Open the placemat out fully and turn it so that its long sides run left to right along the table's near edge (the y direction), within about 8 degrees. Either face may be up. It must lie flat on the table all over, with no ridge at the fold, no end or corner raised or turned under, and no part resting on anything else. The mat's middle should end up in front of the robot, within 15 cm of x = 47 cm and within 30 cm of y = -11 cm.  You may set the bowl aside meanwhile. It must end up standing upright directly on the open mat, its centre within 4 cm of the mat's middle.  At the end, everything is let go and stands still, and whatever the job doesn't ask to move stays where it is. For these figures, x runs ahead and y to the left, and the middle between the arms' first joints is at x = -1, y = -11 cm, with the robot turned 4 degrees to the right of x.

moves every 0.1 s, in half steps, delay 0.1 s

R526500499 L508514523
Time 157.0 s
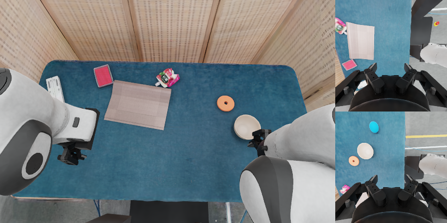C568 R561638269501600499494499400085e550551153 L438635283502600501492502400085e426550166

R552500499 L513528546
R581500498 L528554583498502500500
R584500501 L533566606498504500500
R560500502 L537568614500504500500
R536500502 L535566612500504502500
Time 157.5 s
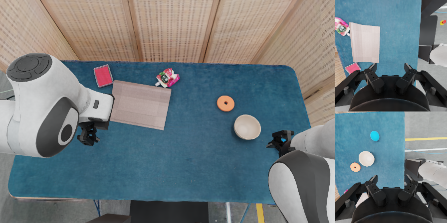C568 R578638269500600499493499400085e550550154 L444649304501600501490501401085e429545191

R512500501 L535562608
R506502501 L533564610498502502500
L531566610498504500500
L531564610
L535564610500504500500
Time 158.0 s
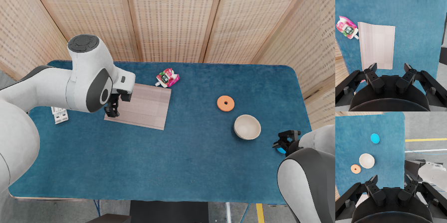C568 R579638269500600499493499400085e550550155 L453666332501600501487501401085e434550227

L535566610
L533566610498504502500
L531564610
L528554595498502502500
L526546581500502502500
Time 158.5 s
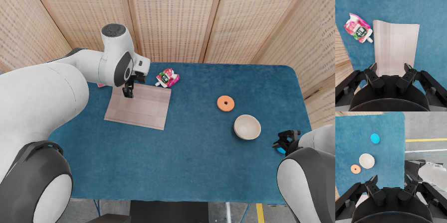C568 R579638269501600499494499400085e550550156 L462684360501600500484500401085e438566253

L515528552
L509518533
L501506512
L500502504
hold
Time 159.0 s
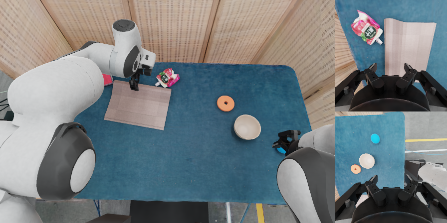C568 R579638269501600499494499400085e550550156 L464688368500600500483500401085e440576262

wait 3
L504528498500502500500
L506550497
L508554497
L504540500
L500524502
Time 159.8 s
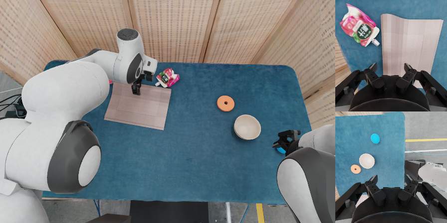C568 R579638269501600499494499400085e550550156 L465698367500600500482500402085e441579265

L500524502
L502526502
L502518502
L500512502500500500460
L500512502500500500460
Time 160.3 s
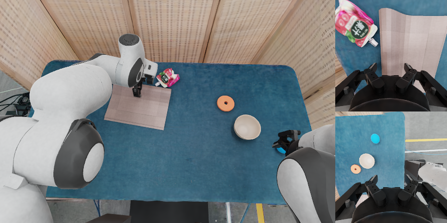C568 R579638269501600499494499400085e550550156 L465703367500600500482500402081e442582266

L502516504500500500460
L502516504500500500460
L500512502500500500460
L500506502502500500460
L500502500502500500460
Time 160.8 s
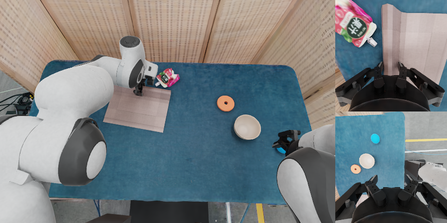C568 R579638269501600499494499400085e550550156 L465705367500600500482499402038e442583267

L500502500500500500462
L500502498500500500471
L500506496498500500480
L500506498500500500488
L500508498500500500491
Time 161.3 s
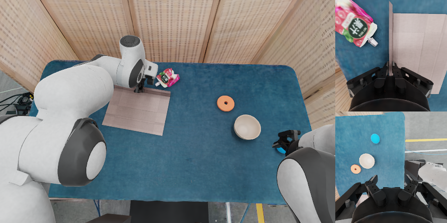C568 R579638269501600499494499400085e550550156 L465705367499600500482500402009e442583267

L500508498500500498491
L500508498500500498491
L500508498
L500508498
L500508498
L500508498
L500508498
L500508498
L500508498
L500508498
L500508498
L504488496
L507468495
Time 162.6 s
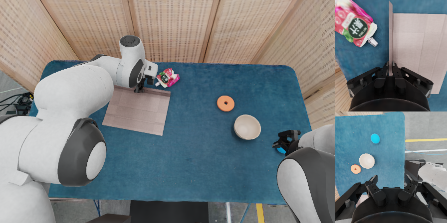C568 R579638269501600499494499400085e550550156 L465704367500600500482500402008e442581266

L530440481
L552426467500500500494
L567430457
L565440458
L558446462500490500500
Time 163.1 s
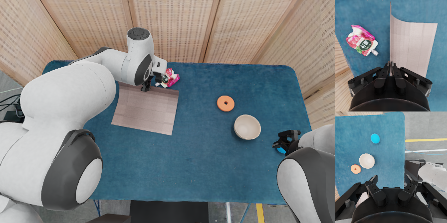C568 R579638269501600499494499400085e550550156 L477689360500600500482500402005e445573259

L558444464500480500496
L556448466500468500496
L549456469500460500496
L541462472500458500496
L543460470500456498496
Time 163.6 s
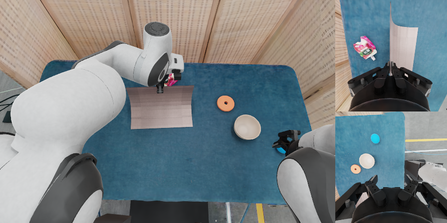C568 R579638269501600499494499400085e550550156 L492676351499600500513500401005e449565250

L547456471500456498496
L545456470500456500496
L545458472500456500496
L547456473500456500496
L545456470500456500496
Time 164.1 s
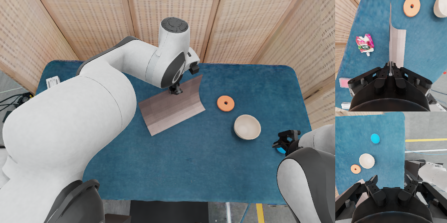C568 R579638269501600499494499400085e550550156 L505665343500600500554500416005e452561243

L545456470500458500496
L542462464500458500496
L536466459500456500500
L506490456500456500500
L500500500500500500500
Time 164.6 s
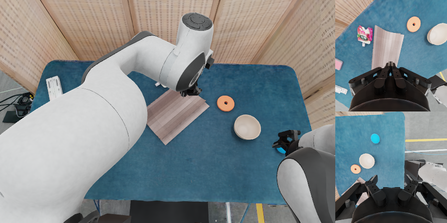C568 R579638269501600499494499400085e550550156 L514656333499600500583500445001e454558238

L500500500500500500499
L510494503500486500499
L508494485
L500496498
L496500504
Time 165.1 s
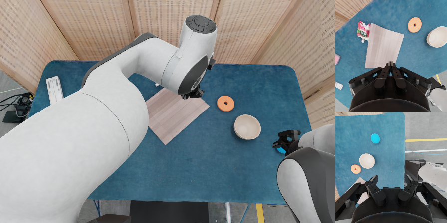C568 R579638269501600499494499400085e550550156 L515656333499600499584501445001e454557236

hold
hold
hold
hold
hold
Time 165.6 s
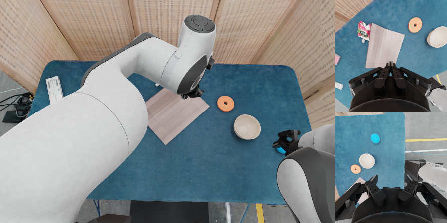C568 R579638269501600499494499400085e550550156 L514656333499600499584501445001e454557236

hold
hold
hold
hold
hold
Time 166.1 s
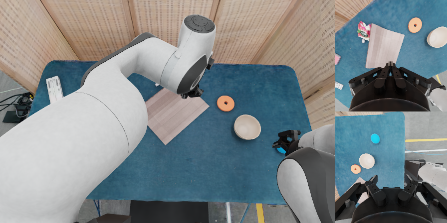C568 R579638269501600499494499400085e550550156 L514656333499600500584501445001e454557237

hold
L486518515500506500514
L473536529500510500511
L450568555500514498534
L443582569500518498526
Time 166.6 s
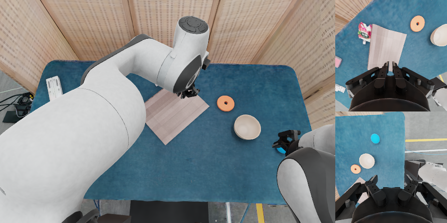C568 R579638269501600499494499400085e550550156 L510661337499600500580501440014e454559239

L440586572500518498540
L443582569500520498538
L454568558500518498540
L459560550500514500539
L476538534500508500536
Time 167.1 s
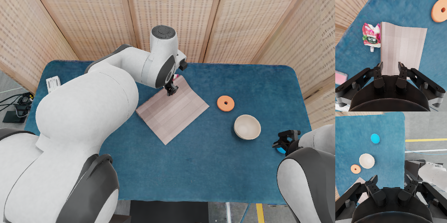C568 R579638269501600499494499400085e550550156 L493684355500600500568500427057e453570253

L488522521500506500528
L497506508500504500520
L500500502500500500512
hold
hold
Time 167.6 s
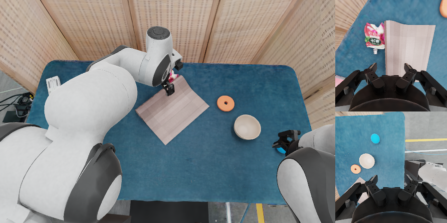C568 R579638269501600499494499400085e550550156 L491686358500600500566500425085e453574257

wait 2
L500532500
L500556500
L500560502
L502542504
L502524502
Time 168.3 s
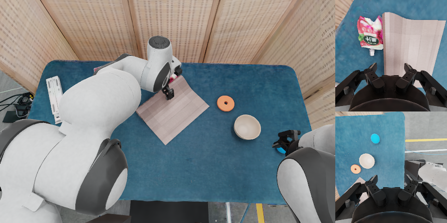C568 R579638269501600499494499400085e550550156 L491697358500600500567500425085e455578260

L502526502
L500528502
L502518502
L502512502500500500460
L502512502500500500460
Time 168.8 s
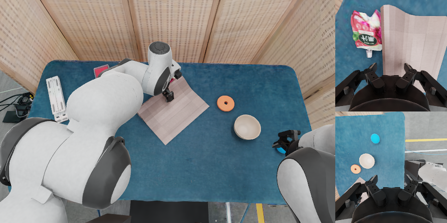C568 R579638269501600499494499400085e550550156 L491702358500600500567500425083e455581262

L500516502500500500460
L500514502502500500460
L500512502502500500460
L500508502500500500460
L500506500500500500460
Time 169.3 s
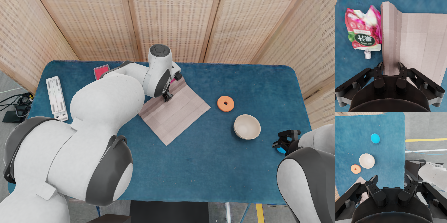C568 R579638269501600499494499400085e550550156 L491706358500600500567500425038e456582262

L500502500500500500462
L500502498500500500471
L500502500500500500480
L502502500500500500487
L500502500500500500491
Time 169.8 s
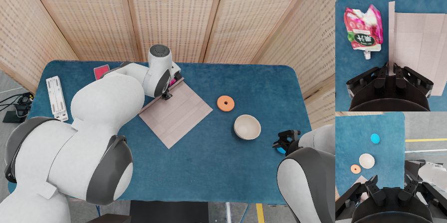C568 R579638269501600499494499400085e550550156 L491706358500600500567500425008e456582263

L500502500500500500492
L500500500500500500492
L500500500500500500492
hold
hold
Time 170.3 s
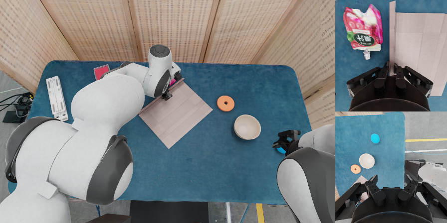C568 R579638269501600499494499400085e550550156 L491706358500600500567500425008e456582262

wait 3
L500480498
L500462496
L497438472
L495428449
L493434429500488500492
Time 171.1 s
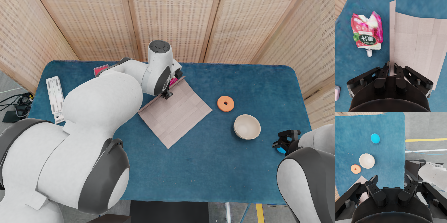C568 R579638269501600499494499400085e550550156 L491696353500600500566500425008e454575257

L494442425500476500492
L488452424500470500492
L482452424500468500492
L456470437502468500492
L435490447502468500492
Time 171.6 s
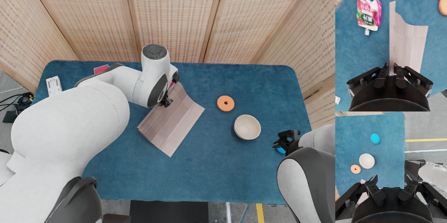C568 R579638269501600499494499400085e550550156 L488683336500600499583499444008e450560243

L421524468500466500492
L424538478500466500492
L434546473502468500492
L442548460502468500492
L447548448500468500492
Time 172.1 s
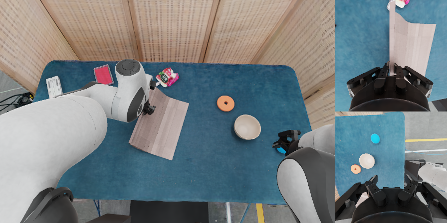C568 R579638269501600499494499400085e550550156 L468693326500600500597500476008e445556239

L447544450500468500492
L449536467502478500492
L450528479502488500492
L465514492
L478508500
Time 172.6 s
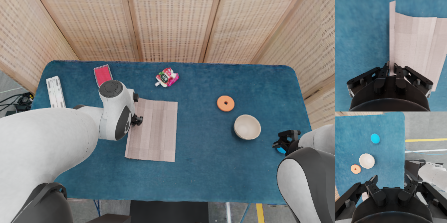C568 R579638269501600499494499400085e550550156 L454702318500600500600500494008e444556239

L496502502
hold
hold
hold
hold
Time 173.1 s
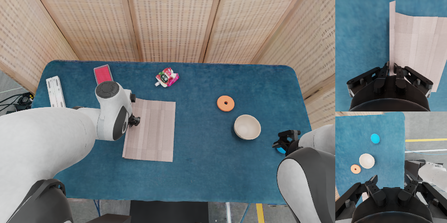C568 R579638269501600499494499400085e550550156 L453702318500600500600500494008e443556239

L500498500500500500540
L500496500500500500540
L500492500500500500540
L498488500500500500540
R477516506500500504500 L498474498498506498540
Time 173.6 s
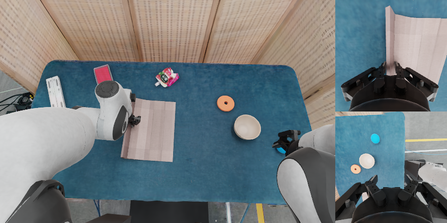C568 R579638269501600499494499400085e551549157 L454701319500600501600500494035e442555238

R454532513501500508500 L498462496496514498535
R417558526503498512494 L512450497493530493526
R398572532502498516494 L528446501489542491518
R388578533502500518493 L550470505487548487508
R394576535502500518500 L564492507487552487500
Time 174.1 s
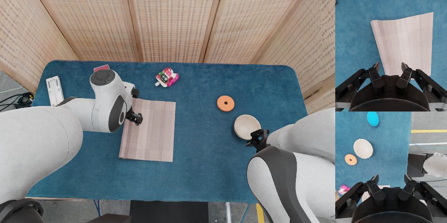C568 R558653274488599499495498400078e554547165 L459689319506600493593492463070e440553235

R396572534502500516494 L572510507487554487500
R394574535502500516500 L571508509487554487500
R394574535502500518493 L569500511485552486500
R394574535502498518500 L567502509485552486500
R394572535504498519494 L569504511487554487495
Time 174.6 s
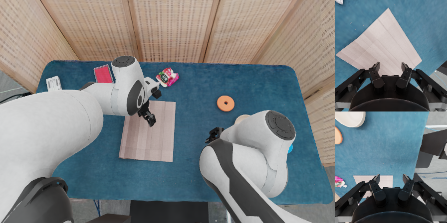C568 R532671282474597499496498400069e554544185 L476691321511597479565477427068e444558242

R392572537504500519500 L569504511487554487495
R394576533502500520493 L565502509487554489495
R398578536502500520500 L565504511487554489500
R423572528503500512500 L559516510489546491500
R446566519504500504500 L552528507489540491500
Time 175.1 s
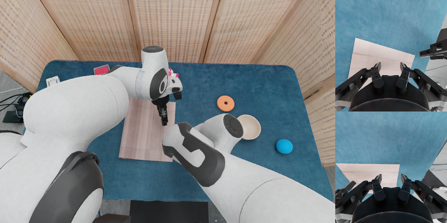C568 R503693290458591500498499400060e543549214 L497693323507592462513462409061e449569254

R469552507 L536538504492528495500
R479546506 L526540503496518498500
R492532503 L512528501498512500500
R494520503 L508518501498506500500
R496504504 L502506502
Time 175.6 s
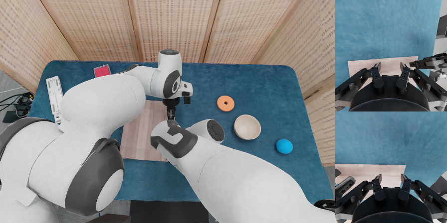C568 R498704291458591500498500400060e537555226 L504701323504590458496458409061e453578261

hold
hold
hold
hold
hold
hold
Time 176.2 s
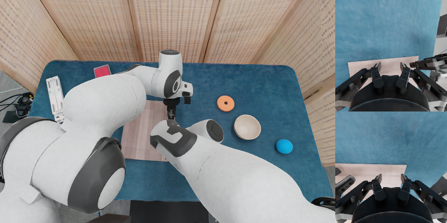C568 R498704291458591501498500400060e536555227 L504701323504590457496458410061e454579261

R500506504
R499510506
R499510506
R500508504
R500508502
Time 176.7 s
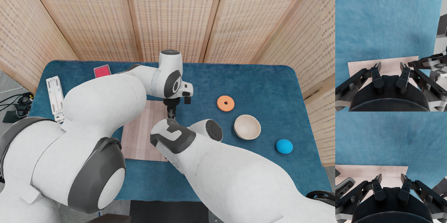C568 R498706292458591501498500400060e536556228 L504701323504590457496457410061e454579261

R500512502
R500514502
R498512502
R498510500
R500506500
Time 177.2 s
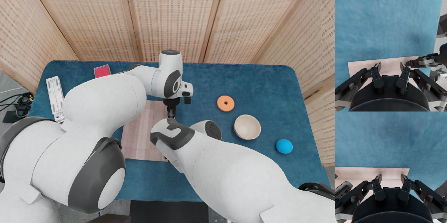C568 R497708292458591501497500400060e535558230 L504701323504590457496457410061e454579261

R500500500
hold
R500498500
hold
R500504500 L504512502
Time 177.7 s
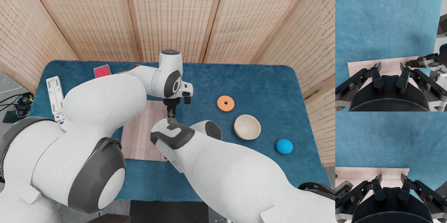C568 R497708292458591501497500400060e535558230 L504701323504590457496458410061e454580261

R500510498 L509524507
R500510500 L509530507
R500508500 L506526505
R500508498 L488516503
R500508498 L472506503
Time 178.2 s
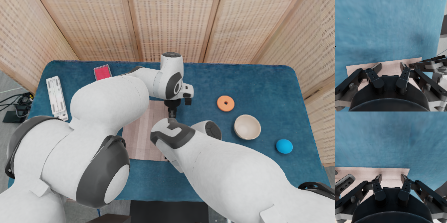C568 R497708292458591501497500400060e535558231 L504706324503590457496457410061e454582263

R502508498 L445502504
R502508498 L429500503
R502508498 L436504501
R504508498 L440504500
R504508496 L438506502
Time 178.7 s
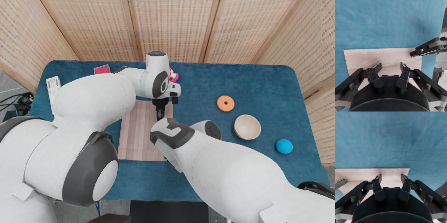C568 R497708292457590501498501400060e535558231 L489706325504590457496457410061e449578262

R504508496 L438504502
R506510497 L435504503
R506510497 L433504503
R506508497 L439504502
R507508495 L436504501
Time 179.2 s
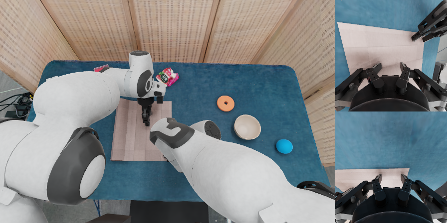C568 R496708292457590502498501400060e535558231 L472706326504590457496457410061e443576262

R509508495 L436504501
R509508495 L439504502
R509510495 L437504504
R509510495 L433504503
R509510495 L438504502
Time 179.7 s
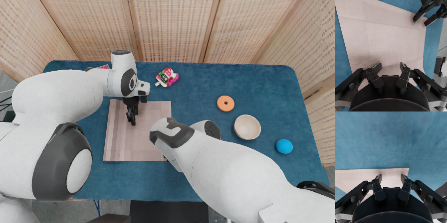C568 R496708293457590502498501400060e535558231 L456706327504590457496457410061e438574261

R509508495 L436504501
R509508495 L435504503
R509508495 L439504504
R509508495 L438504502
R509510495 L436504501
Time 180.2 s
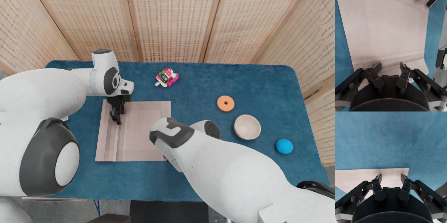C568 R496708293457590502498501400060e535558231 L440706328504590457496457410061e433573261

R509510495 L438504502
R509510495 L441486502
R509508495 L445468502
R509508495 L458466502
R509508495 L468458501
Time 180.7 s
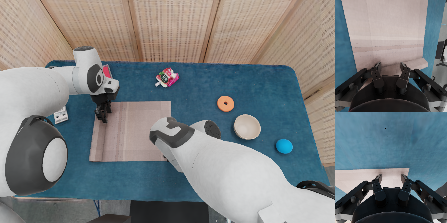C568 R496708293457590502498501400060e535558231 L426702328504590457496458410061e428571260

R509508495 L474456499
R509508495 L474450501
R509508495 L484470500
R509508495 L492482499
R509508495 L498482498
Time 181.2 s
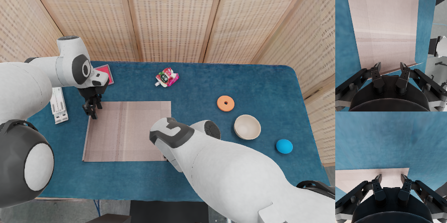C568 R496708293457590502498501400060e535558231 L420691328504590457496458410061e426567256

R509508495 L494470501
R509508495 L492472499
R509508495 L494486499
R509508495 L496492500
R509508495 L498488500
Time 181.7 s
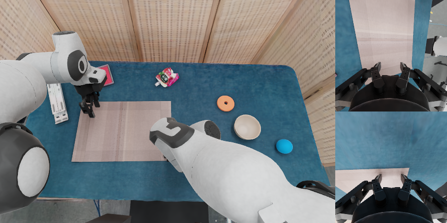C568 R496708293457590502497501400060e535558231 L418686329504590457496458410061e426565254

R509508495 L496484500
R509508495 L496486500
R509508495 L496490500
R509508495
R509508495
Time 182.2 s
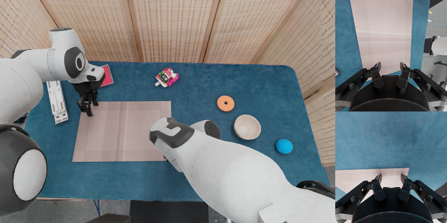C568 R496708293457590502497501400060e535558231 L418682329504590457496458410061e426564252

R509508495
R509508495
R509508495
R509508495
R509508495
R509508495
R511486495 L479496490
R514466497 L458490480
R516424500 L421478462
R508394505 L404472452
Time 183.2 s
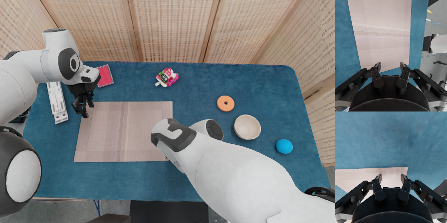C568 R499702293458591501497500400060e538555226 L409681325504590457496457410061e423562250

R531396509498500498500 L399472447
R555414516494500495500 L403474450
R591456533491498489500 L420478460
R608482543491498485500 L431480465
R616502548490498483500 L458488478
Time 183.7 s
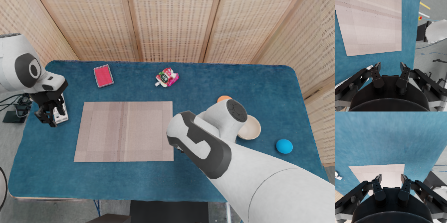C568 R517685300465594498497497400060e547548215 L384674313504590457496458410061e418557242

R608502547489498485500 L473492485
R610496549491498485495 L492496495
R612496548491498485495 L498498498
R612498546489498485500
R610496549489498485500
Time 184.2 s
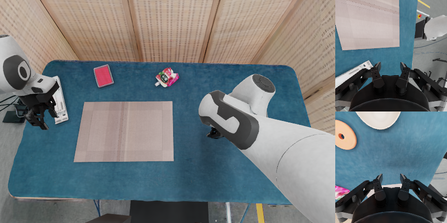C568 R548686312478597490498490401055e551552225 L381673311504590457496458410061e417556241

R612496550492498483500
R612496548492498483500
R612498548489498485500
R612496550489498485500
R598496544491498487496
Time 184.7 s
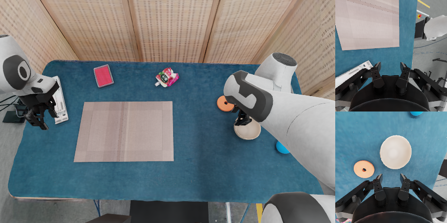C568 R578686325493598482498482402055e554560237 L381673311504590457496457410061e417556241

R579494536493498489500
R550494523497498492500
R533494515499500494500
R510494503
R504492502
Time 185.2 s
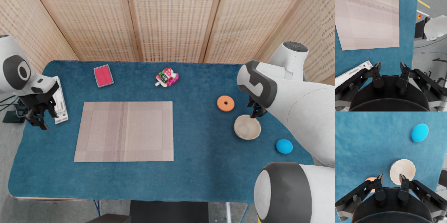C568 R591687330499598480497480402050e557566244 L381673311504590457496458410061e417556241

R500494500
R500494500
R500494500
R500494500
R500494500
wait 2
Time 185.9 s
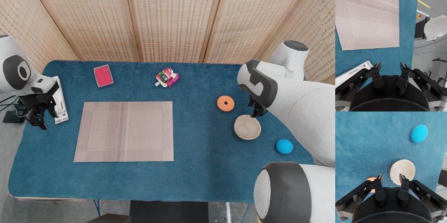C568 R591686330500598480497480402050e557566244 L381673311504590457496458410061e417556241

hold
hold
R496522498498500500494
R492540495498498500494
R494540497
R496530500502500502495
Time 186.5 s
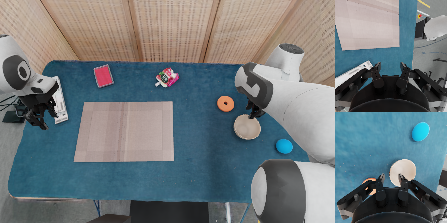C568 R590692329501598478498478402044e556568246 L381673311504590457496458410061e417556241

R496520500502500502495
R496524500
R494526499
R496518502
R498514502502502502461
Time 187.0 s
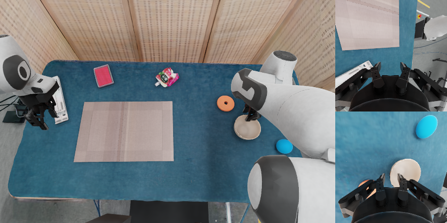C568 R589697328500598478498478402039e556570248 L381673311504590457496458410061e417556241

R500516500502500502461
R500518498500500500464
R500516500500500500473
R498510504502500500482
R500504504502500500491
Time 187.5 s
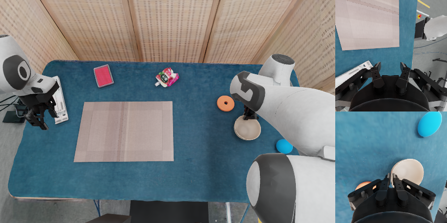C568 R589699328500598478498478402006e556570248 L381673311504590457496458410061e417556241

R500504502500500500494
R500504502500500500494
R500504502500500500494
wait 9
R490488501
R478474500
R454452497
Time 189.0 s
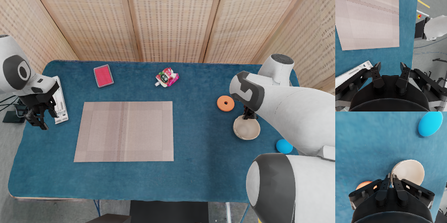C568 R588698329500598479498479402006e555569247 L381673311504590457496458410061e417556241

R440440494
R412458493500512500494
R392480491500524500494
R380498492500526502494
R384496494502524500494
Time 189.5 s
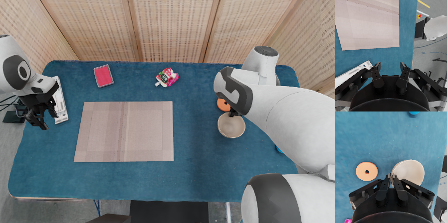C568 R563690327497598478484478404006e549564241 L381673311504590457496458410061e417556241

R390494495502524500494
R388494493500524500494
R384496494500524502494
R386496494500524500494
R386494494500524500494
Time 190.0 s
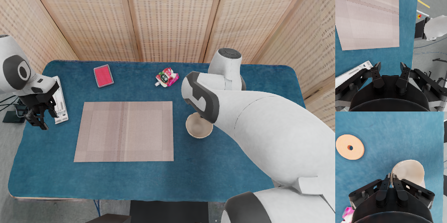C568 R532689326492598480463478410006e541562239 L381673311504590457496458410061e417556241

R386494494500524500494
R386494498502524502494
R388498499502524500494
R388500499500524500494
R384498496500524500494
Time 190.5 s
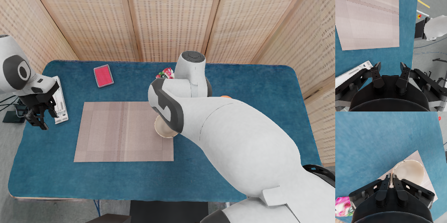C568 R504689325489598482445479419006e533563237 L381673311504590457496458410061e417556241

R386496498500524502494
R388496499500524500494
R387498501500524500494
R383500500500524500494
R408514499500518502494
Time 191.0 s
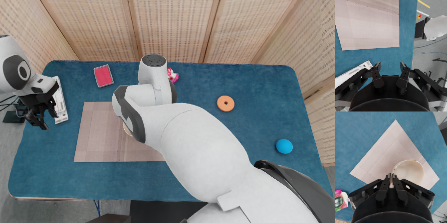C568 R473689323485598485428479434006e523568238 L381673311504590457496458410061e417556241

R434526501500510500494
R468538503
R478536504
R490524501
R498514502
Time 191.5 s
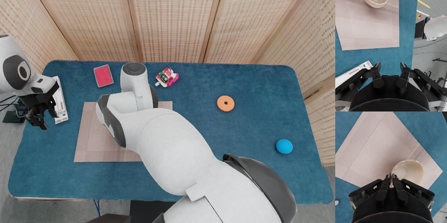C568 R460698323484598486423479439005e517575241 L381673311504590457496458410061e417556241

R500504502
R500502502
hold
hold
hold
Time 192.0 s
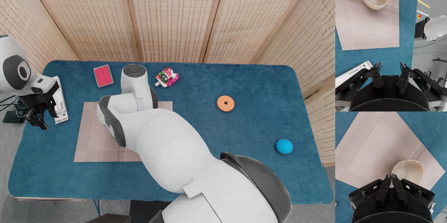C568 R460699323484598486423479439005e516576241 L381673311504590457496458410061e417556241

hold
hold
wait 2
R498500500500500500530
R500500500500500500530
R500500500500500500528
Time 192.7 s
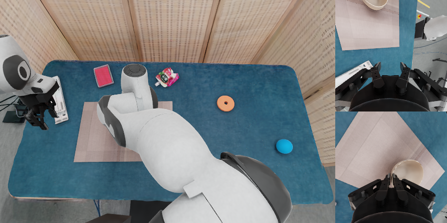C568 R459699323484598486424479439016e516576241 L381673311504590457496458410061e417556241

R500500500500500500520
R500500498500500500511
hold
hold
hold
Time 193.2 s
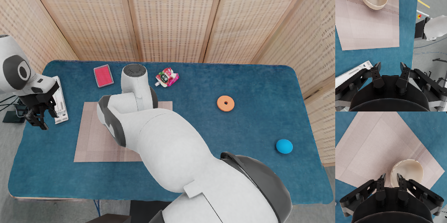C568 R460699323484598486423479439036e517575241 L381673311504590457496458410061e417556241

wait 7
R504482504
R505466507
R513436507
R519422508
R546418501500500500507
R571426493498500500507
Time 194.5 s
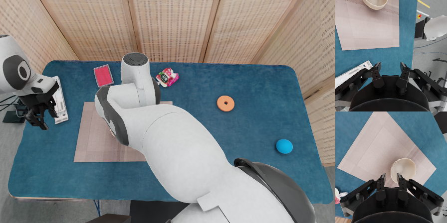C568 R464682325483598487424479439038e522568236 L381673311504590457496458410061e417556241

R600440482498500498514
R607446481500498498509
R595456480500498498513
R578464480500500500506
R549478489500500500506
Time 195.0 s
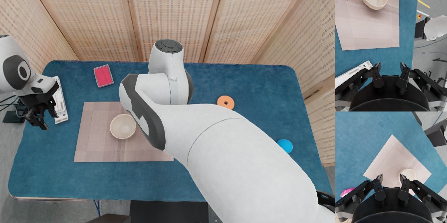C568 R487669321483598487424479439056e532557228 L381673311504590457496458410061e417556241

R531486493
R512496497
R504498498
R502500500
hold
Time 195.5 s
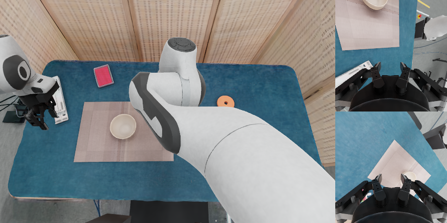C568 R492667320483598487424479439059e536554225 L381673311504590457496458410061e417556241

hold
hold
hold
hold
hold
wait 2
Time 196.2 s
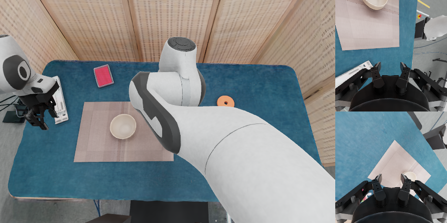C568 R492667320483598487424479439059e536554225 L381673311504590457496458410061e417556241

hold
hold
hold
hold
hold
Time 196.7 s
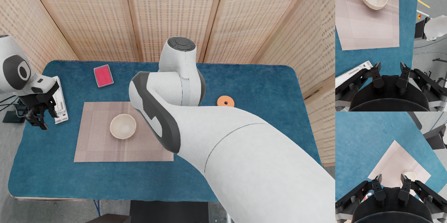C568 R492667320483598487424479439059e536554225 L381673311504590457496458410061e417556241

done
